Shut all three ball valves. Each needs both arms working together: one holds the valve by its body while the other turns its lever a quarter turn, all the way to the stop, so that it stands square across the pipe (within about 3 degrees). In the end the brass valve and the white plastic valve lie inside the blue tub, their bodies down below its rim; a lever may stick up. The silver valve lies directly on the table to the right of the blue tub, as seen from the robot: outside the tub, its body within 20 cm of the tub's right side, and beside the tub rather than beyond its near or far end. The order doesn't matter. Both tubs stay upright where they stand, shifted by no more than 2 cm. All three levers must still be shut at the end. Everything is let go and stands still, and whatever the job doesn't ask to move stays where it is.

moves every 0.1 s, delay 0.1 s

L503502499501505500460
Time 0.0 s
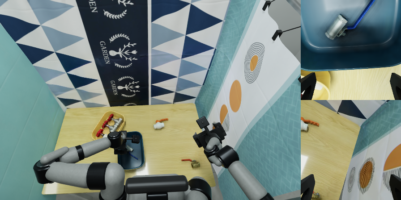C555 R561700348498564577587463533089e590663235 L451760348499600498505498400089e399672294

L505504499501509500460
L510507497501517501460
L513508498503522501474
L516510497503525501490e507492506
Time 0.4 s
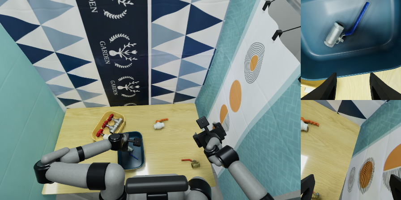C555 R561700348498564577587463533089e590663235 L455762347499600500488500401035e400672294

L515511497503526502500e508491507
L514508502505525501500
L515507504505523500500
L507514500503514501500
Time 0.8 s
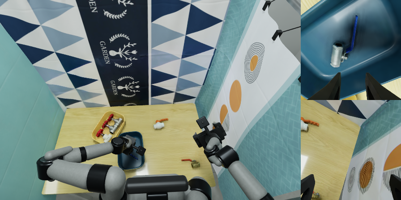C555 R561700348498564577587463533089e590663235 L461766345499600504454503411029e402670297

L503519501501506501500
L500512503
L500506500
hold
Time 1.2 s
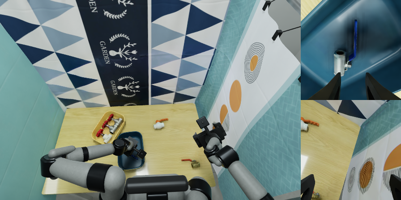C555 R561700348498564577587463533089e590663235 L462771345498600505447504415029e403673299

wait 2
L504508497
L508515492
L510524489
L509529490500500500500
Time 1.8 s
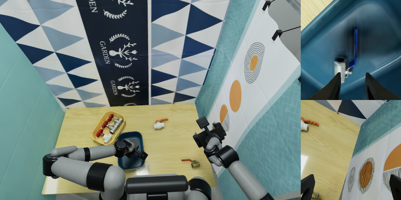C555 R561700348498564577587463533089e590663235 L465775344499600506446504416029e403675301

L505528496
L501525499
L499519502
L499515502
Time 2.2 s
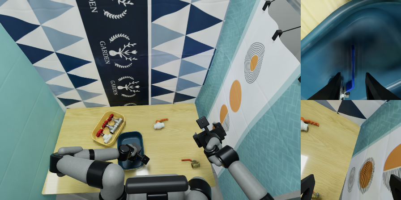C555 R561700348498564577587463533089e590663235 L467784342499600506445504416029e405682304

L500511502
L499510503
L500508503
L500506503
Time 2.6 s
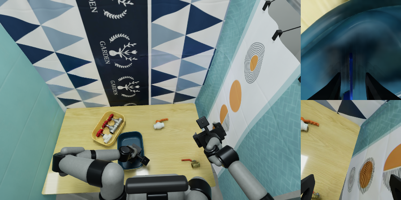C555 R561700348498564577587463533089e590663235 L467790342499600505445504416029e406686305

L500503503
L499501504
L499500504
L499500504
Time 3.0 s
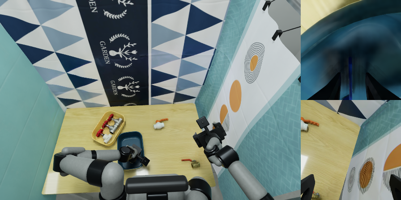C555 R561700348498564577587463533089e590663235 L467791341499600505445504416029e406687305

L499500504
L499499504
L499499504
L500500502
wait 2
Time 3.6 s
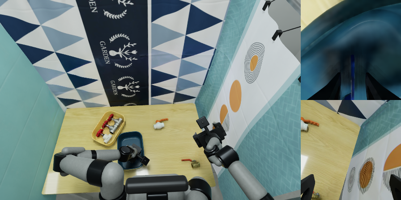C555 R561700348498564577587463533089e590663235 L466791342499600506446504416029e406687306

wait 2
R500500500500500500489 L499500500500500500471
R500500500500500500489 L499500500500500500471
R500500500500500500494 L500500501500500501485
L499500500
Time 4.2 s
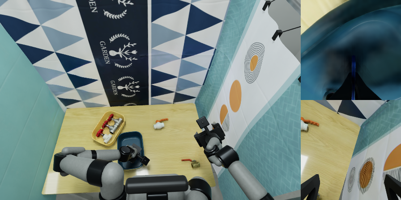C555 R561700348498564577587463533077e590663235 L467791342499600506446505416003e406687306

hold
hold
R499499500 L499490498
R497499500499499500500 L499480498
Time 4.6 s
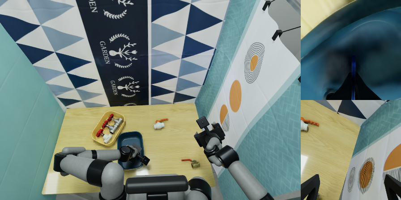C555 R561700348498564577587463533077e590662235 L467791343499600506446504416004e406686305

R481495497495494499500 L501464499
R466490496492490498500 L499457498499500500498
R447493497488483497500 L502464499500505495497
R439500498484480497500 L505474502502509490497
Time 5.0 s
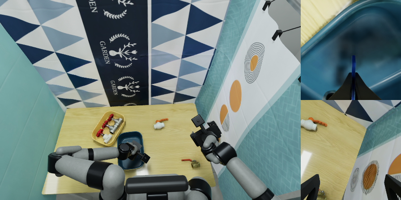C555 R552697347492568572583464543077e590656240 L468777343500600507444505418004e404679302

R442509502484479498500 L510483506503513485497
R449516506484480498500 L514486507504516482498
R455523511485481500500e484464552 L515489508504517480498
R454525514486480501500e481469555 L512491506503516481498
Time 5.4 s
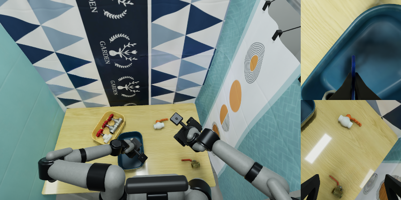C555 R530700347477582552566474571077e588640258 L473770345523597509430523432003e401673296

R458534515486479501500 L513490505503516481498
R457538520486478502500 L515488506503517480498
R462548521485479503500 L514488506503517481498
R463551522485479503500 L514488507504516482498
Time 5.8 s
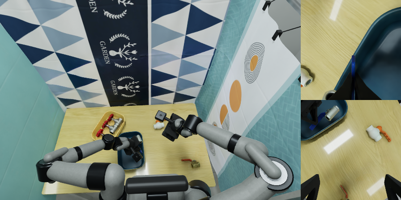C555 R514713354464589527543490590077e580633282 L478767347549587505426545451003e400674296

R466553522485480504500 L518486504503516481498
R467554523486480504500 L518486504503516481498
R473550520488483504500 L514488504503515484498
R477544517490485504500 L513488503502513486498
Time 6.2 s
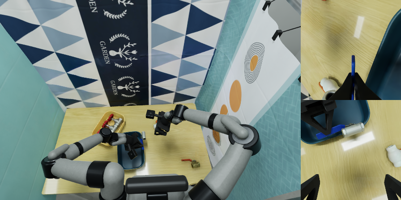C555 R502732364456590499518509598077e572640309 L482762350569573497430565470003e401679300

R483532511492489503500 L512490501501509489498
R488523508495493502500 L509492501501506492498
R492511503497496501500 L506495499500504496498
R495503502 L504496500
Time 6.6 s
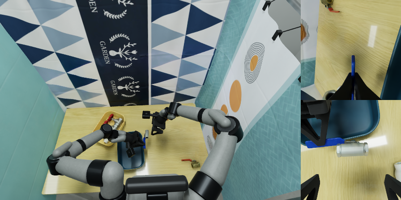C555 R496744368455588485505519598077e566649321 L485759351576564491436574479003e403683304

L503497500
L502497500
L502497500
L502497500
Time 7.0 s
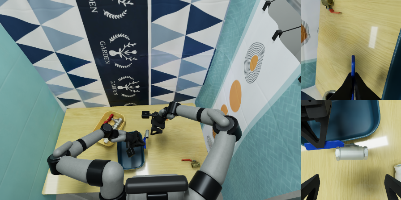C555 R496744369455588484504520598077e566650322 L485759351576564490436574480004e403683304

L502498500
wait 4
R495508498
R490516496501499500500
R487522495
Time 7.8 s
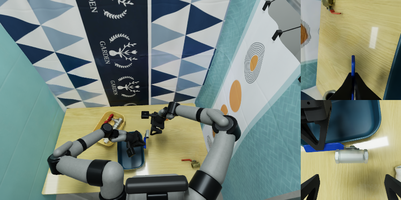C555 R494746368455588484503520598077e565651323 L486759351577563490436574480004e403684304

R487523496
R491521497
R493518496
R496513498
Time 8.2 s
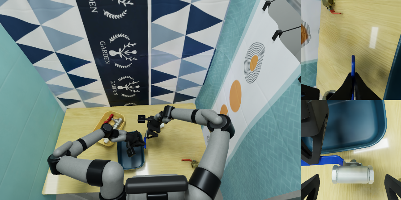C555 R489753367454587484502520598077e562656327 L486759351577563490436574480004e403684304

R497511499
R498509499
R499508499
R500505500
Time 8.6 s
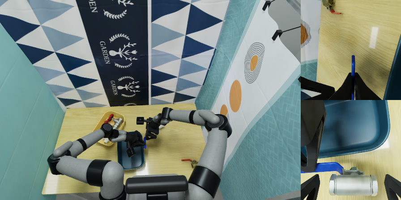C555 R487757366454587483502520598077e561658329 L486759351577563490436574480004e403684304

R502503501
R502502501
R502502500
R502502500
R502502500
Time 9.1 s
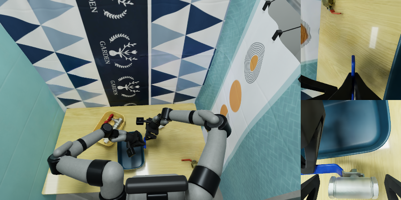C555 R487757366454588484502519598077e561658329 L486759351577563490436574480004e403684304

hold
hold
hold
R500500500500500500460
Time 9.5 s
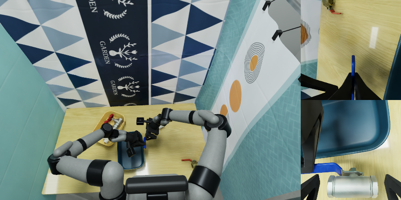C555 R487758366455588484502519598077e561658329 L486759351577563490436574480003e403684304

R501500500500500500460
R500500500500500500460
R500500500500500500460
R501500500500500500460
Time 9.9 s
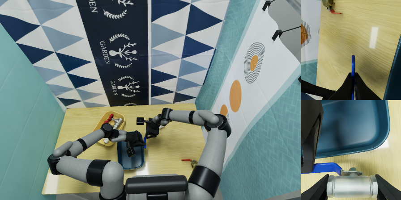C555 R487758366455588484503519598053e561658329 L486759351577563490436574480003e403684304

R500500500500500500460
R500500500498503500490 L501501499502497500498
R500499500496505499490 L503503500505494500498
R500500499491510498490 L506504500509489501498
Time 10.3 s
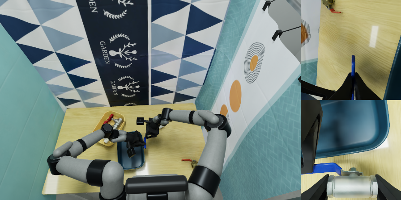C555 R488758366455588484504520598053e561659329 L486759351577564493436575481003e403683303

R499500498488513498490 L506506500511486502498
R497501497486516498490 L506506501512484502498
R497501497485517498490 L506507502513482502498
R497500498485517498490 L506508504514482502498
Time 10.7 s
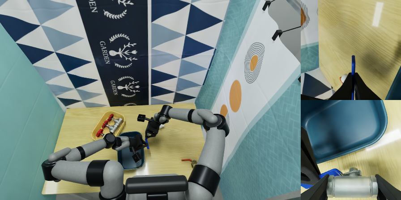C555 R488757366454587479524534591053e560660330 L490761352574565517438576481003e400682298

R497500497484517498490 L506507505514482502498
R497500498484517498490 L506507506514481502498
R496501497484516498490 L505508506514481503498
R497501497486515498490 L503507506513483503498
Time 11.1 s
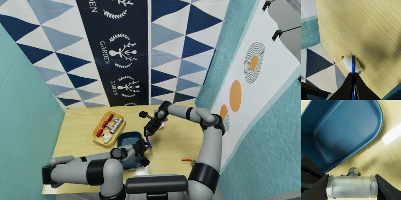C555 R488757367452584474544548576053e558663332 L493764353565562544440578481003e399685294

R498501496487514498490 L504507506511486502498
R499501496491510499490 L503505505507489501498
R499501497493506499490 L502503504505492501498
R497499497495503500490 L499502503503495502498
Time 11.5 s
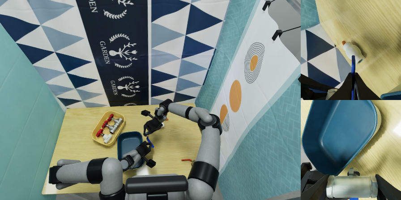C555 R488758367450582472559556558053e556666334 L495766355553554565441579482004e401695295

R496499496497501501490 L497501503501497501497
R496498495 L496501502
R496498495 L496501501
R495498495 L496502501e501496503
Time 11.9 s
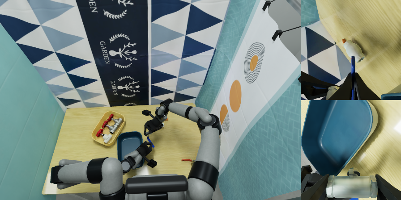C555 R489758368450582471561557555053e556667334 L495766356551554567442579481003e402697296

R496498496 L496502502e501496503
R497499496 L497500503
R497498497 L497501503
R497498497 L498500503
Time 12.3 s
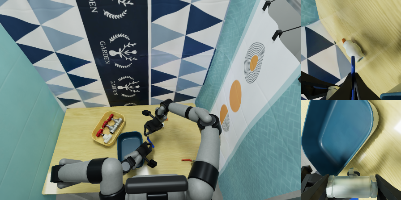C555 R489758367450582471561557555053e556667334 L495766355551554567441579481003e402696296

R497498497 L498500502
R497498497 L498500502
R497499497 L498500502
R497499497 L498500502
R497498497 L498500502
R497498497 L498500503
R497499497 L498500502
R497499497 L498500502
R497498497 L498500502501500501526
R497498497 L498500502501500501526
L498501501500500501520
R506502508 L501501498
R505502507 L501501497
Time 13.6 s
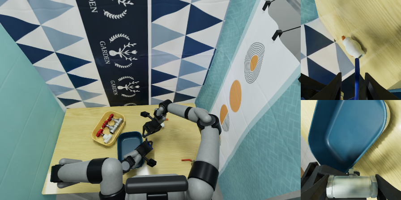C555 R486757364449580468559560554053e556667334 L494766357550553568441579482027e402696296

R504501505 L502501497
R503501504 L501501498
R502500503 L496496491
R501500503 L490490485
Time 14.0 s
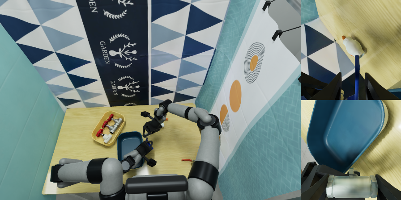C555 R487757365449580468559559554053e556667334 L494766356550553568441578482028e402695296

R504508499498500498490 L486491481
R509516496495500496490 L485493483
R519531486487499490490 L492501490
R525540477480499487490 L498505499
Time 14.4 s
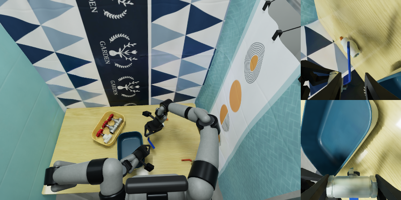C555 R491761366453582467563558552053e554669335 L490764349550555567440578480028e400690292

R523538476481499487490 L501504503e504501507
R517529477484499490490 L502500502e503499507
R506524485490499495490 L501497501
R500525493496499498490 L500498501
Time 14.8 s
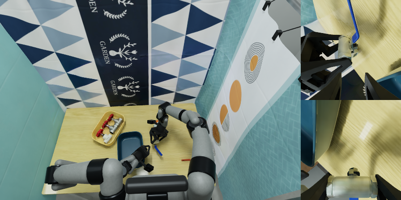C555 R500775359467579449573556540053e547680338 L490765349550554567440578481028e400690293

R497522496
R496518495
R497513497
R497510498
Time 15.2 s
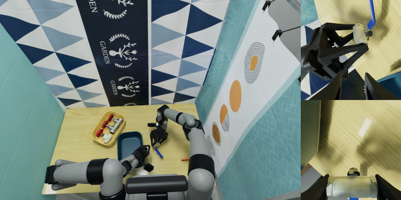C555 R501783358469579447573555539053e543685338 L490765350550554568440578482028e400690294

R497508498
R497507498
R497503498 Le502497505
R497501499 Le502497505
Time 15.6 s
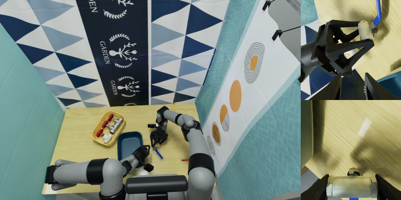C555 R501786358469579447573555539053e542687338 L490765350550554568440578482028e400690294

R497500499 L501498501
R497500499 L501498502
R498500498
R498499498
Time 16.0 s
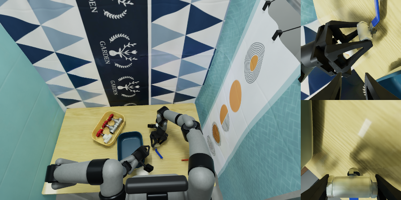C555 R501786358468579447573556539053e542688338 L490765349550554567440578481028e401689294

R499500498
R500500499
hold
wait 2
R500500500500500500526 L500500500500500500540
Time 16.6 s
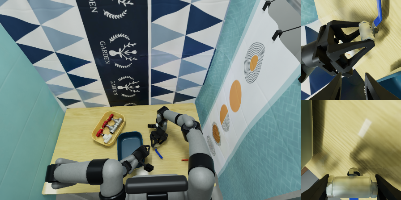C555 R501786358468579447573556539053e542688338 L490765349550554568440578482028e401689295

R501500500500500500526 L500500500500500500540
R500500500500500500524 L500500500500500500540
R500500500500500500506 L500501500500500500530
L500501500500500500518
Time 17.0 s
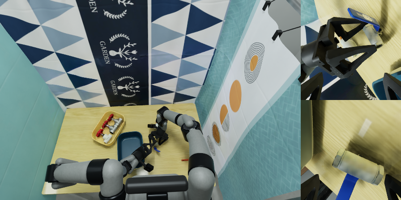C555 R501786358468579447573556539078e542688338 L490765350550554568440578482078e401689295

L500500499500500500507
hold
hold
hold
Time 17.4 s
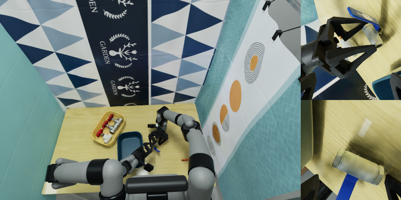C555 R501786358468579447573556539078e542688338 L490765350550554568440578482089e401689295

R503492505 L500499500
R507484510 L500498500499500501500
R514475518 L505489506497502507500
R517467524 L509481512495503513500
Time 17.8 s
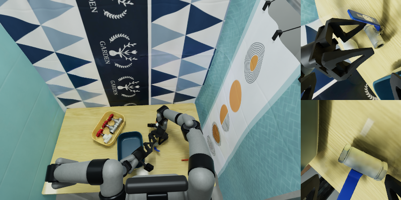C555 R500783359467577446572558539078e542686338 L490764350549555567439577481089e401688295

R531471526503499502500 L514476524493505519500
R541476525505499505500 L518479531491505522500
R556483524508499507500 L522482541492505523500e525482540
R561487521509498508500 L525492540492506522500e533489545
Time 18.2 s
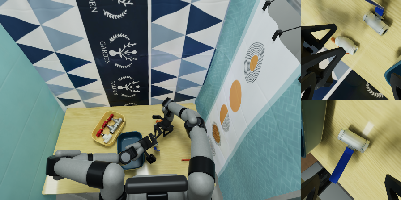C555 R508773368464577448568560541078e545679338 L493759358537573558423558476089e403681301

R556488518508497509500 L524503545491505523500
R550489516508497509500 L526507548491504523500
R540490513508497510500 L528515548490504523500
R536490510509497510500 L529520547490504522500
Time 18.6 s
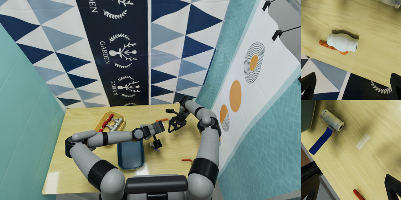C555 R528768376454576454558564550078e558674335 L499759376513588545407527474089e417680319

R531491508509496511500 L524520536493502516500
R526490507510496512500 L520518523495502510500
R516494504507497508500 L511519509496502505500
R509497501503499505500 L503517507
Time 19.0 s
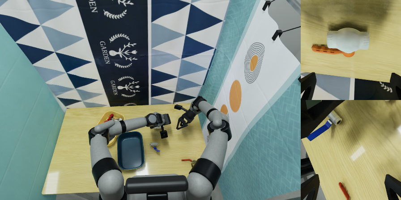C555 R541764381443573462543566562078e567672331 L507768393492593535403501475089e438686332

R502500499 L501508503
L501502502
L503498501
L503498501
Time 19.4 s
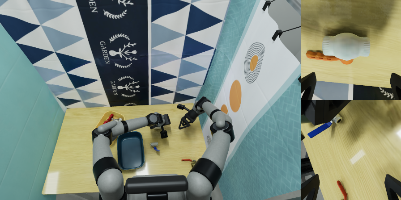C555 R542763381441572463540566563078e570672329 L506772394490594533404499474089e440688333

L503498501
L502499501
hold
hold
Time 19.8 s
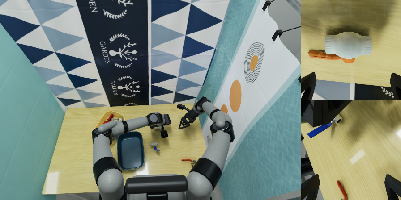C555 R543763381441572463540566563078e570672329 L507772394491594533403500475089e440688333

hold
hold
L501508499503501500500
L504516498506501501500
L504527497506501502500
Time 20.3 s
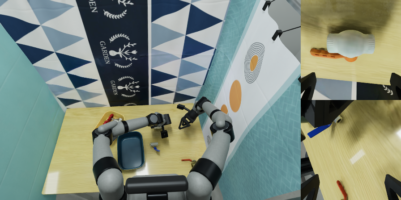C555 R542763381441572463540566563078e570672329 L508773395491593537403501475089e441690333

L505532497505501502500
L500527503503500501500
L498523505
L498517506
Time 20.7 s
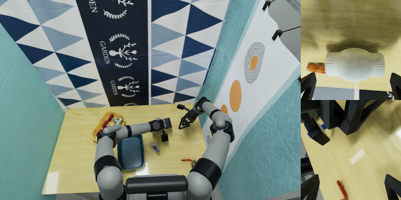C555 R542763381441572463540566563078e570672329 L509782395490590542403500477089e444695333

L499514504
L501510502
L501508503
L500506503
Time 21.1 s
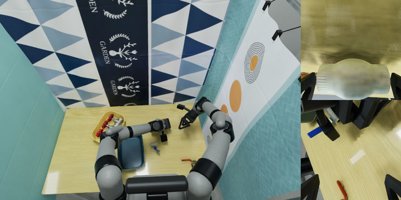C555 R542763381441572463540566563078e570672329 L508788398490590542403500476089e447698333

L500505502
L500503501
hold
hold
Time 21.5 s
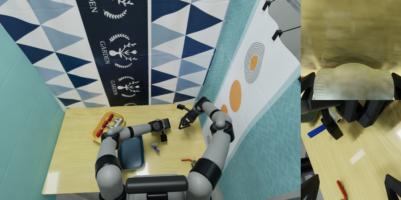C555 R542763381441572463540566563078e570672329 L508790398490590542403500476089e448699333

hold
hold
R501500500501500500466 L500500500500500500460
R500500500500500500466 L500500500500500500460
R500500500500500500478 L500500500500500500460
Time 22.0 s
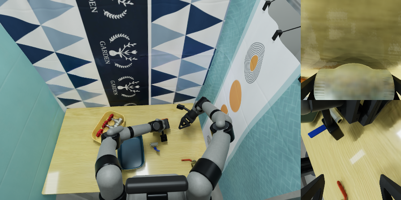C555 R542763381441571463539566564055e570672329 L508790398490590542403500477075e448699333

L500500500500500500460
L500500500500500500460
L500500500500500500460
hold
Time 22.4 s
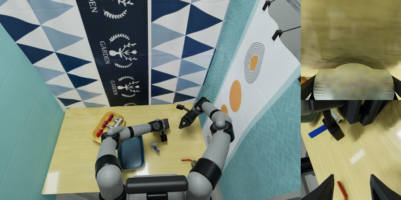C555 R542763381441571462539566564042e570672329 L508790398490590542403500477073e447699333

hold
R499500500 L501490498
L501481497
R488498499503498502500 L500465495
R478497497506497504500 L495457494
R460493495510495508500 L481459483499499494490
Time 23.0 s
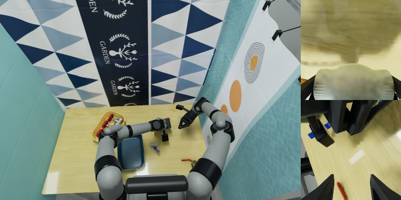C555 R539764380440571463537566566042e570671329 L510781396491590542402501479073e443695332

R453489494513494510500 L468466472497500488490
R456487494513495510500 L451479465495499484490
R460488494511496509500 L444487464494499483490
R462488494511497509500 L445492460493500481490
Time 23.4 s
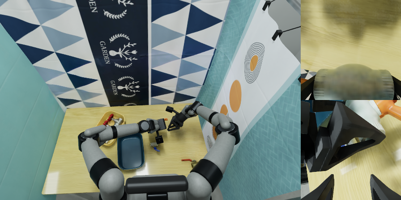C555 R520760377433567468522559578042e574669326 L502768384511591539404519481073e425684324

R459486494512497510500 L446492460492501480490
R455484492513497512500 L445494460492501479490
R454483492513498513500 L445495461492501479490
R461486492511499511500 L451499465492500482490
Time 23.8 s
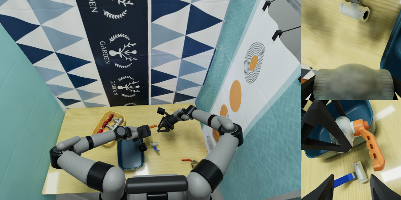C555 R503754373424561476510547588042e576668325 L484764368540586530413547483073e407675306

R469489494509499509500 L458501471493500484490
R479492496506499506500 L471501480495500488490
R485494497504500505500 L478503486496500492490
R492497498502500502500 L489502492498500496490
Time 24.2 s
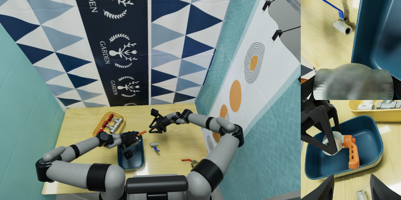C555 R491750371418554480503538592042e577669324 L470763358559578523425563480073e401671295

R497500498 L495501497
L498500499
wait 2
R493504498501502502500
R486509496502503503500
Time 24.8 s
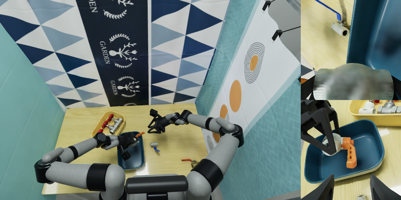C555 R490750370417553482503537593042e577670324 L469764356560576522426564479073e400671294

R482512493501501503500
R483513494
R483509496
R485507497
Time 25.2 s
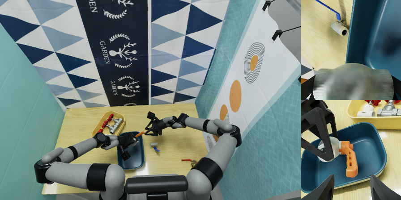C555 R484754368415551484504536593042e576673326 L468764356560576523426564479073e400671294

R491507500
R492506500
R494504499
R495504499
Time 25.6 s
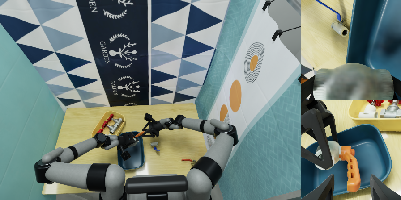C555 R481756367415550484504536593042e574675327 L468764356560576523426564479073e400671294

R497503500
R499502500
hold
hold
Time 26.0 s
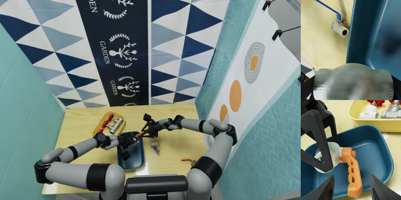C555 R480756367415550484504536593042e573676328 L468764356560576523426564479073e400671294

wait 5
R499500500500500500460
R499500500500500500460
R499500500500500500471
R499500500499500500487
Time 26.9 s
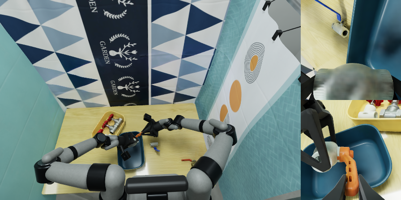C555 R480757368415551484504536593014e573676328 L468764356561576522426564479073e400671294

R499500499499500500487
R500500500500500500487
R499499500499499497490 L500500501500501503490
R498498501499498495490 L500500501501502506490
R496497501499496490490 L499500501501504512490
R496494503499495487490 L500499502502506515490
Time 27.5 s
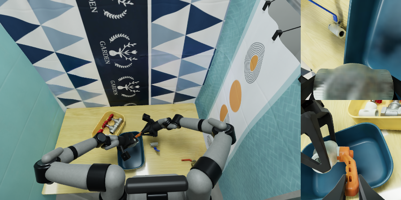C555 R479757367418554482504536593014e571675329 L468764356557580521423560480073e400670294

R495493504498494484490 L500499502503507517490
R494492504498494483490 L499499502503508519490
R494493503498494482490 L499499501503508520490
R494493504499494482490 L500498502503508520490
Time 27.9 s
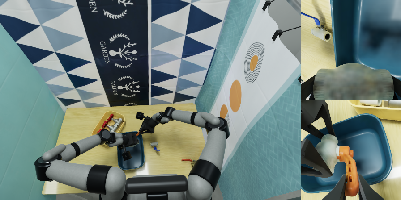C555 R476755368433570475504537593014e562668332 L467765356538591518409540489073e402668296

R493494504499493481490 L499499502502508520490
R492495503498493481490 L499499502502508520490
R492496502499493482490 L498499501502508520490
R492497501499493482490 L498499501503508520490
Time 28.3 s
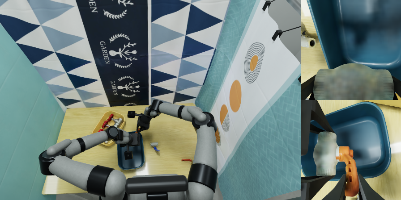C555 R473753370455584469505537593014e548663334 L467765356514598517401514499073e405666301

R493497502499494484490 L498498502503507518490
R494498502499495485490 L498498501502507515490
R496499500499497489490 L500499501501505511490
R499500501500498492490 L500499501501504508490
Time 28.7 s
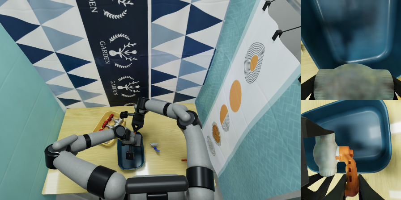C555 R470752370473590465505538593014e534661335 L466765356495598518400494507073e408666305

R500500500500499496490 L501499500500502505490
L502499499
L503499499
L502499499
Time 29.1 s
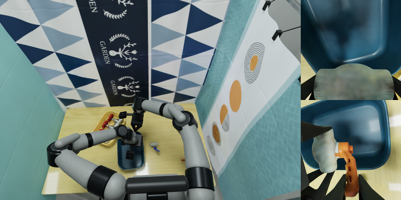C555 R470752371480591465506537593014e530661334 L465765357488597520401486509073e410666307

R499499499 L502499499
L502499499
R498499499 L502500499
R498500499 L502500499
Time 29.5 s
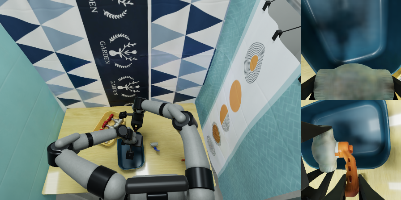C555 R470752371480592465507537593014e530661334 L465764357487597520402485509073e410665307

L502500499
L502500499
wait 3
R499500500500499500531
R499500500500500500531
R499500500500500501526
R503499502500501501506 L494501502
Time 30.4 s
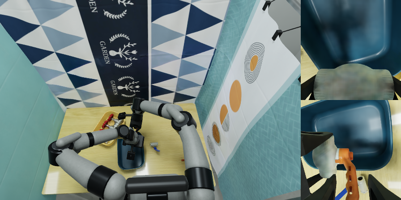C555 R469752370482592465505537593040e529661334 L467764356488597519402486512073e410666308

R503499502 L494501502
R502499502 L495500502
L496500502
R503490504 L498500501
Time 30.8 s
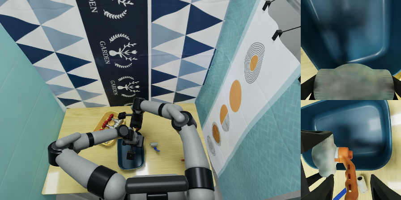C555 R470752370481592465506537593043e529660334 L466764356488597519402485511073e410666308

R505480507
R507473511 L494508505503503499490
R507471512 L489516508505505498490
R506483509 L481530513507507499490
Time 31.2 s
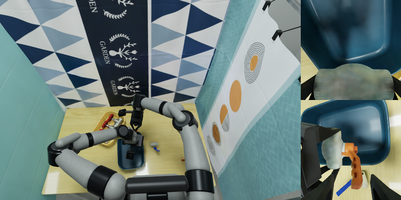C555 R471745372480591463505538592043e530657333 L466765358490597523402487513073e410666307

R504493506 L479539514508509499490
R501499502 L487537510505506499490
L497533501
L504526498
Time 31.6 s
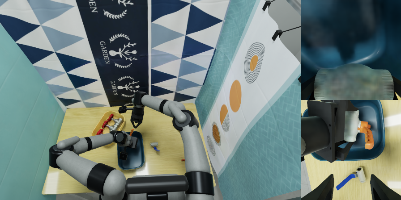C555 R472741374481592465506537593043e530655332 L457778363492595532403485520073e408672308

L507521497
L504516498
L503513499
L503510499
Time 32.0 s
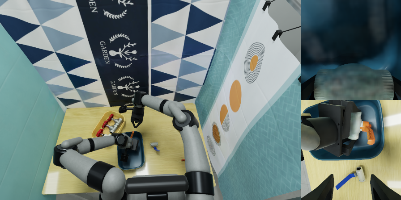C555 R472741374481592465506537593043e530655332 L458785362492595531403486520073e409677310

L503509499
L504506499
L504503499
L504501499
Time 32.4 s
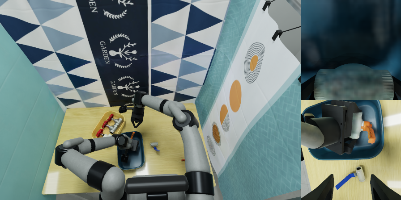C555 R472741374481592465506537593043e530655332 L458788362493595531403486520073e410679310

L503501500
L503501500
L502501499
hold
hold
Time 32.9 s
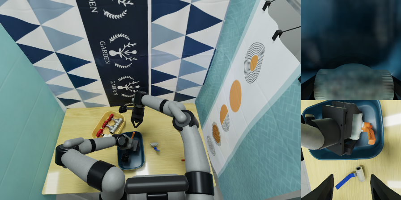C555 R472741374481592465506537593043e530655332 L459788362493595531403486521073e410679311

hold
hold
R500500500500500500537 L500500500500500500518
R500500500500500500537 L500500500500500500518
R500500499500500500524 L500500500500500500517
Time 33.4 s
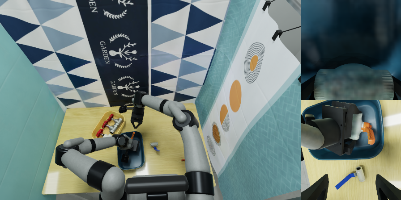C555 R472741374481592465506537593066e530655332 L459788362493595531403486521080e410679311

R500500500500500500506
hold
hold
hold
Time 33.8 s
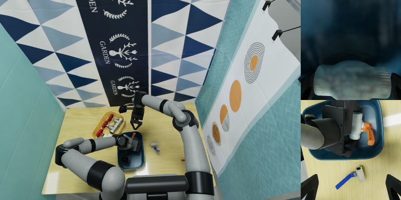C555 R472741374481592465506537593080e530655332 L459788362493595531403486521089e410679311

R503503499501498500500 L501490498
R506507498501496500500 L501481496
R518520494502489502500 L500473495
R530531491503484503500 L494473494
R541540488503480504500 L495478493
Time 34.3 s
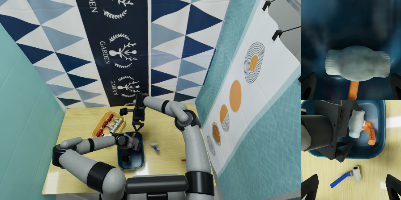C555 R475745373483592465493535594080e533655332 L461781361495594532403487522089e409675309

R544541488504478506500 L495483494
R544540486503477506500 L496488495499498501500
R545539485503478506500 L496490495498497502500
R543535485503477507500 L496491496498495502500
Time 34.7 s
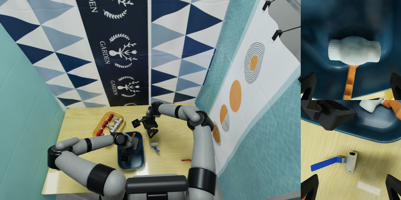C555 R492761368488592464461529587080e546659333 L461775360494595532403487520089e408670306

R543533484502477507500 L497490497498494502500
R544530484501477507500 L497491498498492502500
R544528483501477507500 L498491500498491502500
R546524484501478507500 L500491501497490502500
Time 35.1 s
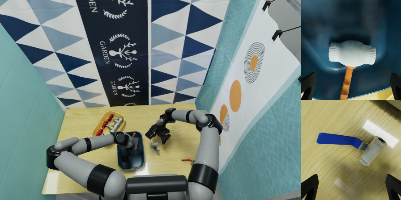C555 R507772362491592462433522570080e555664332 L460773357490596528402486514089e408669305

R547521483500478506500 L500491501497489502500
R546516483499478506500 L501491501497488502500
R545512482498477507500 L501491501497488502500
R546506480497477507500 L503491500496488502500
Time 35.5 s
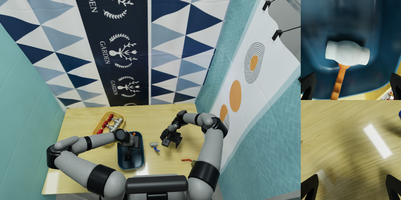C555 R525780356496591460411515543080e561669331 L459771357484596521401484500089e408668306

R548503479497478507500 L502491500496488503500
R547495478496478507500 L502491500496487503500
R547490478495478506500 L501490500496487503500
R544484479494479506500 L502488499495483503500
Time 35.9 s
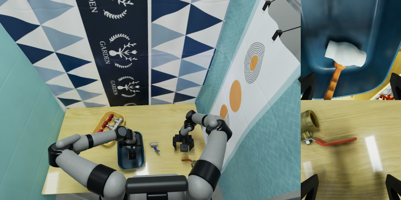C555 R547780348504589454400507504080e566670329 L460768355478597511404480482089e409668308

R541480479494481506500 L502487498493480504500
R526489482495489504500 L502488499493481503500
R510500487497496502500 L502490499494483503500
R500509490 L500492499496487503500
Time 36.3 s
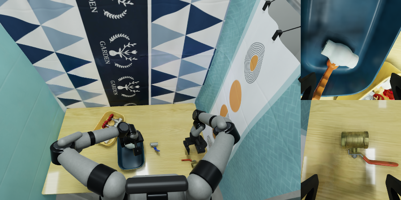C555 R563775342511586450402502483080e572669326 L461764354473596496412474460089e411669310

R496512491 L501494499497492502500
R497509495 L501496500498497501500
R497504498 L500497501e503495501
R497501500 L500498501e503495501
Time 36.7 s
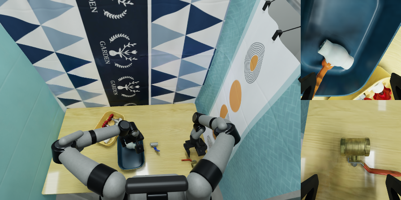C555 R563777339511585448402501481080e573671326 L461762354472595490417470453089e411669311

R496501500 L500498500
R496501501
R496501501
R498501500
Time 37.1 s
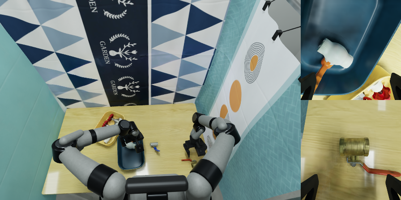C555 R562778339511585448402501481080e573671326 L461762354471595490417470453089e412668311

hold
hold
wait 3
R500505490
R501510481500499500500
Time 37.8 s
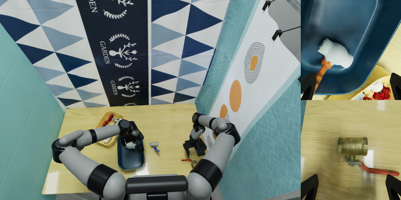C555 R561778339510585449402500481080e574671326 L461762354471595489417470453089e412668311

R504517476
R508523479
R507522483
R504518485
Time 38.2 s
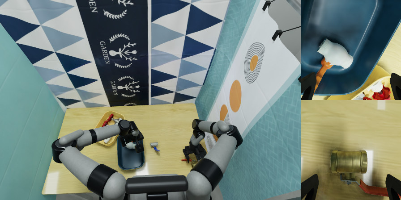C555 R562785332510586449402500481080e576673325 L461762354471595489417470453089e412668311

R503512490
R504510492
R504508493
R504507494
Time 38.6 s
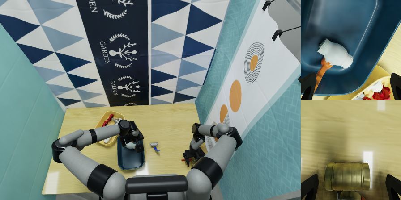C555 R562790328510586449402500481080e577676324 L461762354471595489417470453089e412668311

R504503496
R503501498
R503500499
R503500499
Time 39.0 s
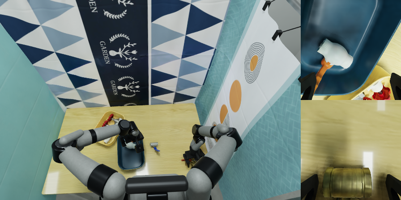C555 R563791327510585449402500481080e577677324 L461762354471595489417470453089e412668311

R503500499
R503500499
R503500499
R502500500
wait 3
R500500500500499500460 L500500500500500500460
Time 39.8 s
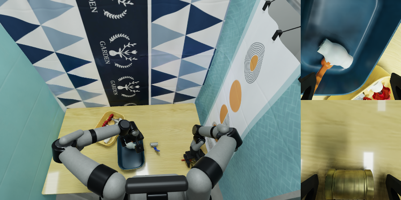C555 R563791327510585449402500481080e577677324 L461762354471595489417470453089e412668311

R500500500500499500460 L500500500500499500460
R500500500500500500460 L500500500500500500467
R499500500500500501460 L500500500500500500488
R499500500500500501460
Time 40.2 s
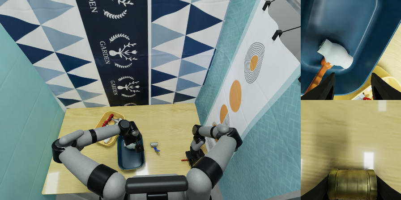C555 R563791327510585449402500480047e577677324 L461762354471595489417470453042e412668311

R500500500500500500460
hold
R500490502
R500480504 L500499500500499500500
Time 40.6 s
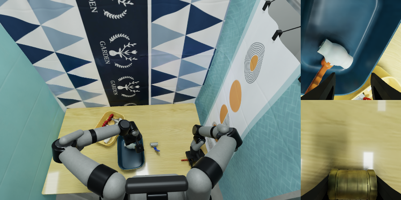C555 R563791327510585449402500480047e577677324 L461762354471595489417470453042e412668311

R497464507501500500490 L500495498499494500500
R497454511 L500491496498490499500
R476460512511498499490 L499486494497484500500
R456472512520496498490 L498482495496479501500e503486497
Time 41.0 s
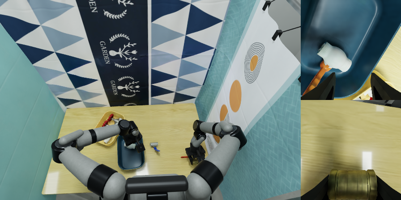C555 R562780328509586449402499480047e577669322 L462761353473595486420470448042e412667311

R441480509524495499490 L497483496495479502500e505485499
R442484512526495498490 L497486498496482503500
R443487510526495498490e499485492 L499489495495482503500
R443488507525495498490e497494499 L500488494494481502500
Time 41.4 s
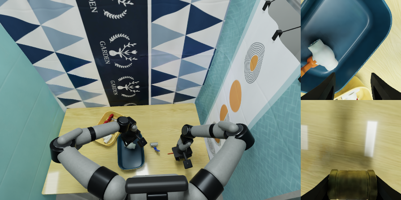C555 R538772332513598484403509476047e576654317 L461755350478593471440464429042e413663310

R441488508525495499490 L501487496494480502500
R444490507524495498490 L500487497494479503500e508489502
R441490506525494498490 L500488496493477504500e510487503
R441490506525494498490 L501487497494477504500
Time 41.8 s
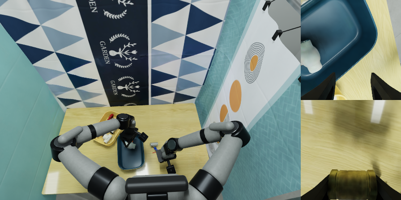C555 R516767336514597521405519477047e570654320 L461751348486589457464455418042e414661311

R441490504524493498490 L502489496493477504500
R442492501523493498490 L501489495492476503500
R447493500520494498490 L502490497494479503500e506493502
R453494500518494498490 L501492497494482502500e508491502
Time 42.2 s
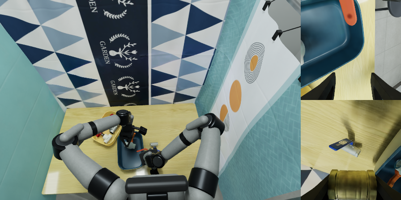C555 R493762338513583554407528478047e552659330 L461747346498584446494446416042e416659312

R468496503513496499490 L501493499497488502500
R477497501509497500490e461497500 L500495501498492502500
R489499499504499500490e475494498 L501498499499496501500
R497499503503500499490
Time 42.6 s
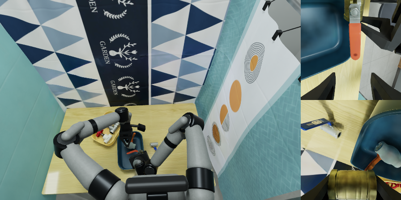C555 R482761337510575566407531478047e536663334 L461745345505581442508442419042e418657313

R498499501
R500499502
R501499502
R500499503
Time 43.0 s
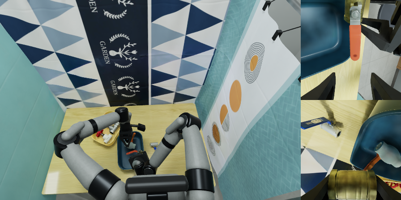C555 R481762337510574567408533479047e533662333 L461745345505581442509442419042e418657313

R500499502
hold
hold
hold
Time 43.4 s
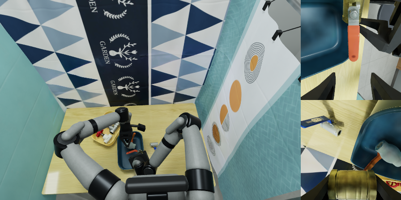C555 R481761338511573567408533479047e533661333 L461745345505581442509441419042e418657312

L499502498500497496500
L498504496501494493500
L494509494502491489500
L493511492503489486500
L496515489502491489500
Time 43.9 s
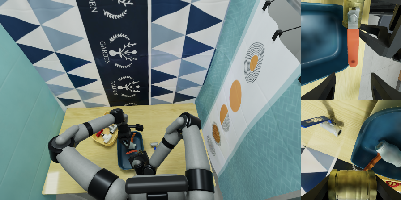C555 R481761338511573567408533479047e533661333 L461747343519581445510443419042e413659308

L498518487501493492500
L504517488501498495500
L505516488
L503513491
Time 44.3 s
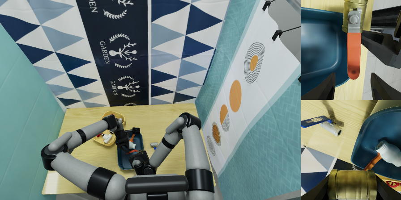C555 R481761338511573567408533479047e533661333 L462752340531580449511444418042e408662303

L503512491
L503509493
L503507494
L501505495
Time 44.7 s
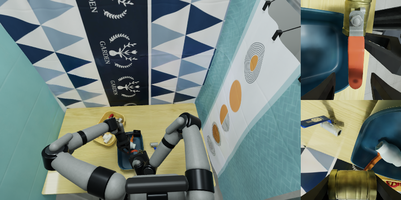C555 R481761338511573567408533479047e533661333 L463756338531581450511444418042e408663304

L500503496
L500502497
L500502498
L500502498
L500502498
L500502498
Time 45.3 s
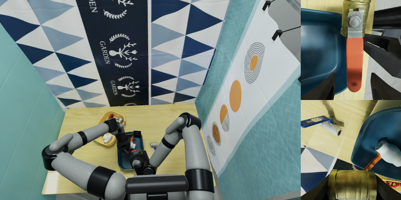C555 R481761338511573567408533479047e533661333 L463756337531580449511444418042e407664304

hold
hold
hold
L500500500500500500460
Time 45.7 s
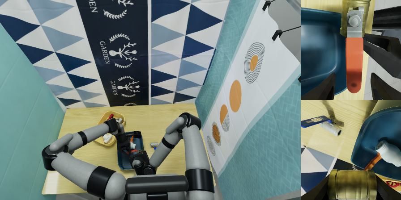C555 R481761338511573567408533479047e533661333 L463757336531580449511444418042e407664304

L500500500500500500460
L500500500500500500472
L500500500500500500485
L500500500500500500485
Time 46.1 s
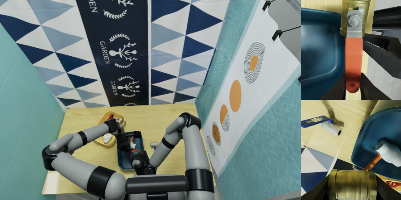C555 R481761338511573568408533479047e534661333 L463757336531580449511444418016e407664304

L500500500500500500485
R500500500498497501490 L500501502501502499490
R499500500497495503490 L500502503502505497490
R498500500496491506490 L500503505504508495490
R497500499495488508490 L500504506505511493490
R496500498493484510490 L501504507505513492490
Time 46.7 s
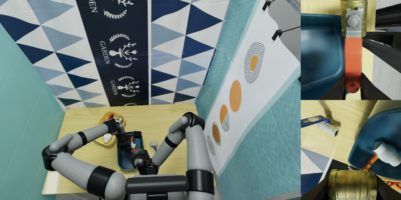C555 R481762338503576565408528471047e538659332 L463758338532581451502447415016e407665304

R496499498492483511490 L501504508506514491490
R497498499493483510490 L502503509507515491490
R496498500493483510490 L502502510507515491490
R496498499493483511490 L503502510507516491490
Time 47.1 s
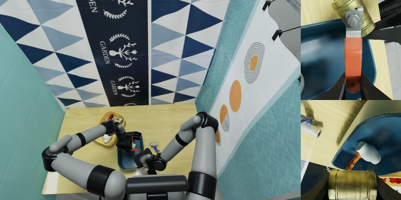C555 R481762338479581554414511450047e548655329 L464760341532582452479457412016e406667303

R497498499493483511490 L504502510507516491490
R498498500493484511490e527502492 L505502511507515491490
R498498499493483510490e526506493 L506502510507515491490
R496498498493485510490 L506501508506514492490
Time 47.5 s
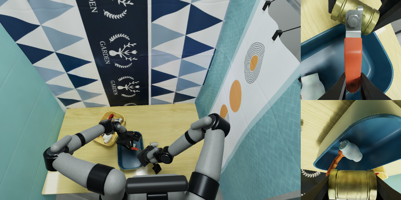C555 R480761337457582538428494431047e557652326 L465762345533582454456471415016e406670305

R497499499494488508490 L505501507505512494490
R497499499496492506490 L503501506503509496490
R496499498497493505490e513510499 L503500504502506497490
R496498497497495504490e512510500 L502499501502505498490
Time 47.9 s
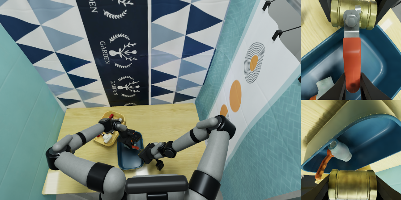C555 R480761338446580527438485423047e561653325 L467762347534582455444479420017e406672306

R495498495498497503490 L502499501501503499490
R497499496 L502498502
R496498496 L501498502
R496498497 L501498502
R496499496 L501498502
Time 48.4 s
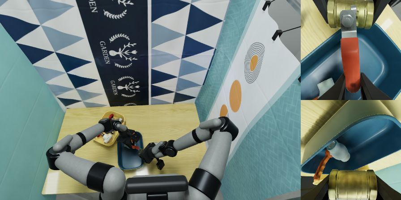C555 R481762338444579524440482422047e565656325 L467763347534582455442481421017e406673306

R497499496 L501498501
R497499497
R497499497
R497499497
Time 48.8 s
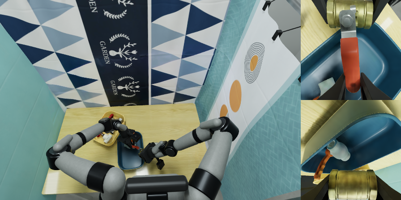C555 R481761338444579524440482422047e565656324 L467762348534582454441481421017e406673306

R497499498
R498499498
R498499498
R498499498
R498499499
R498499499
R498499499
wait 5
R499500499500500500534
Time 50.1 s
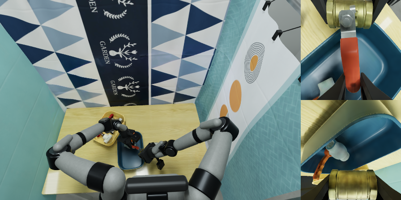C555 R481761338444579524441481422047e565656324 L467762347534582454441481422017e406673306

R499499499500500500534
R500500500500500500530
R510506507500503497510 L499501501500499500485
R511506508501504497500 L497501501500499501485
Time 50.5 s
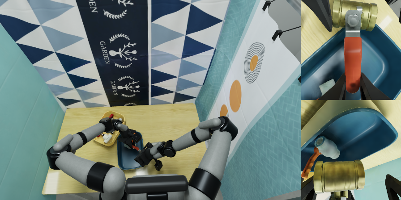C555 R477759335440578521445479420079e564656325 L467762347533583454439481423016e407673307

R509505507501503498500 L497501501500499501485
R506503504 L497501501
R509492501 L497501500
R514483496
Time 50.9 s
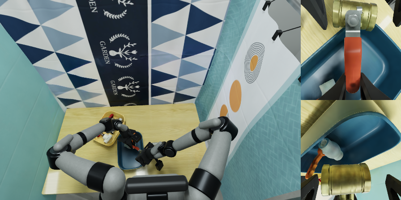C555 R479760336442578522443480420080e565655324 L467762347533583454439481423016e406673307

R514477499 L492510498503500503490
R509476504e515485481 L485520495507500506490
R504485505e513495489 L472528491511501511490
R500493503 L466528489514502513490
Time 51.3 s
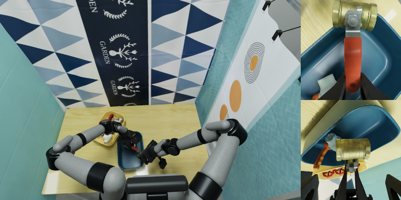C555 R483753337442578523442481421080e569650319 L464767347529587460440484421016e406673306

L477527496511502509490
L489528499504501504490
L498526500
Re508507500 L501523497
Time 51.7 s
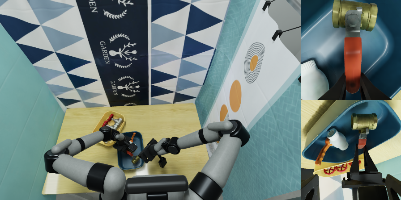C555 R483752338443578523442481421080e571650318 L456778345518594470441486421016e405673304

Re509508500 L502517498
L501514499
L500510499
L500508499
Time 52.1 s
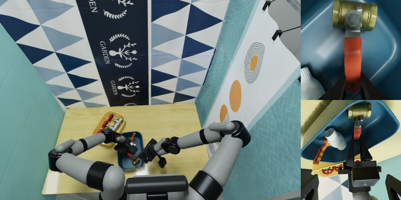C555 R482751338442578522443480421080e572651318 L456784345518593470441486421016e406677306

L501505500
L501503500
hold
hold
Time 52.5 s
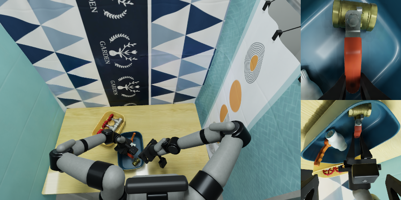C555 R483752337442579522442480421080e572651318 L456785344518593469441486421016e406678306

hold
hold
L500501500501500500528
L500501500500500500528
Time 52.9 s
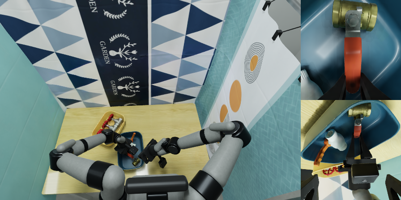C555 R483752337442579522442480421080e573652318 L456786345518594470441486421018e406678306

L499500499500500500524
L500499499500500500505
L499499499
hold
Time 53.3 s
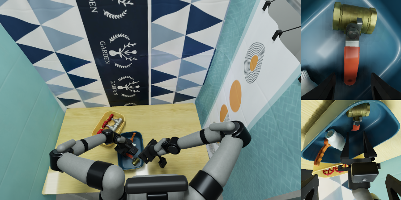C555 R483752337442578523442480421080e573652318 L457786345518594470440486421042e406678306

hold
L499491501
L498482503
L495467506
L495457507
L495453508
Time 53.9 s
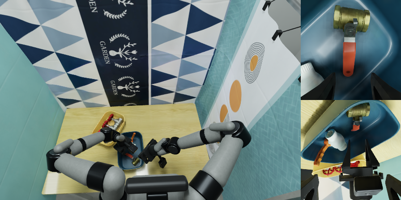C555 R483752337442578523442480421080e573652318 L456778345518594470440486421042e405674304

L496455508
L497466504
L498475503
L499487501
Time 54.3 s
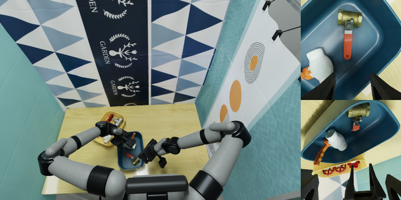C555 R483752337442578523442480421080e573652318 L454764348517594471440486421042e404666300

L500495499
L501498499
L501498499
hold
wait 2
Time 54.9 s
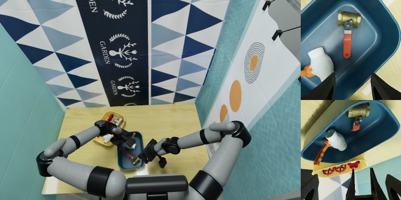C555 R483752337442578523442480421080e573652318 L454761348518594471440486421042e404664299

hold
hold
hold
hold
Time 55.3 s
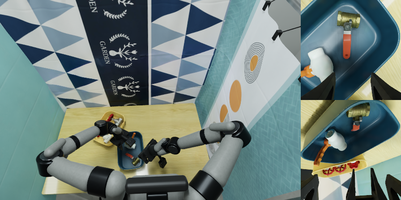C555 R483752337442578523442480421080e573652318 L454761348518594470440486421042e404664298

hold
hold
hold
hold
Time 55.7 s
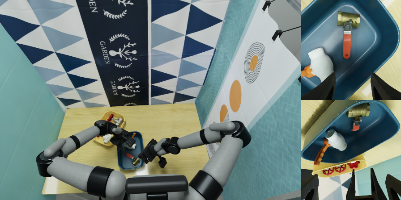C555 R483752337442578523442480421080e573652318 L454761348518594470440486421042e404664298

hold
hold
hold
hold
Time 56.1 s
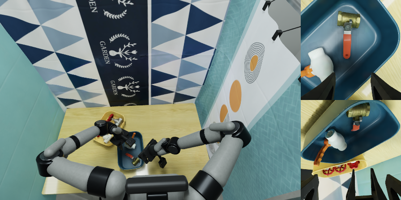C555 R483752337442578523442480421080e573652318 L454761348518594470440486421042e404664298

done
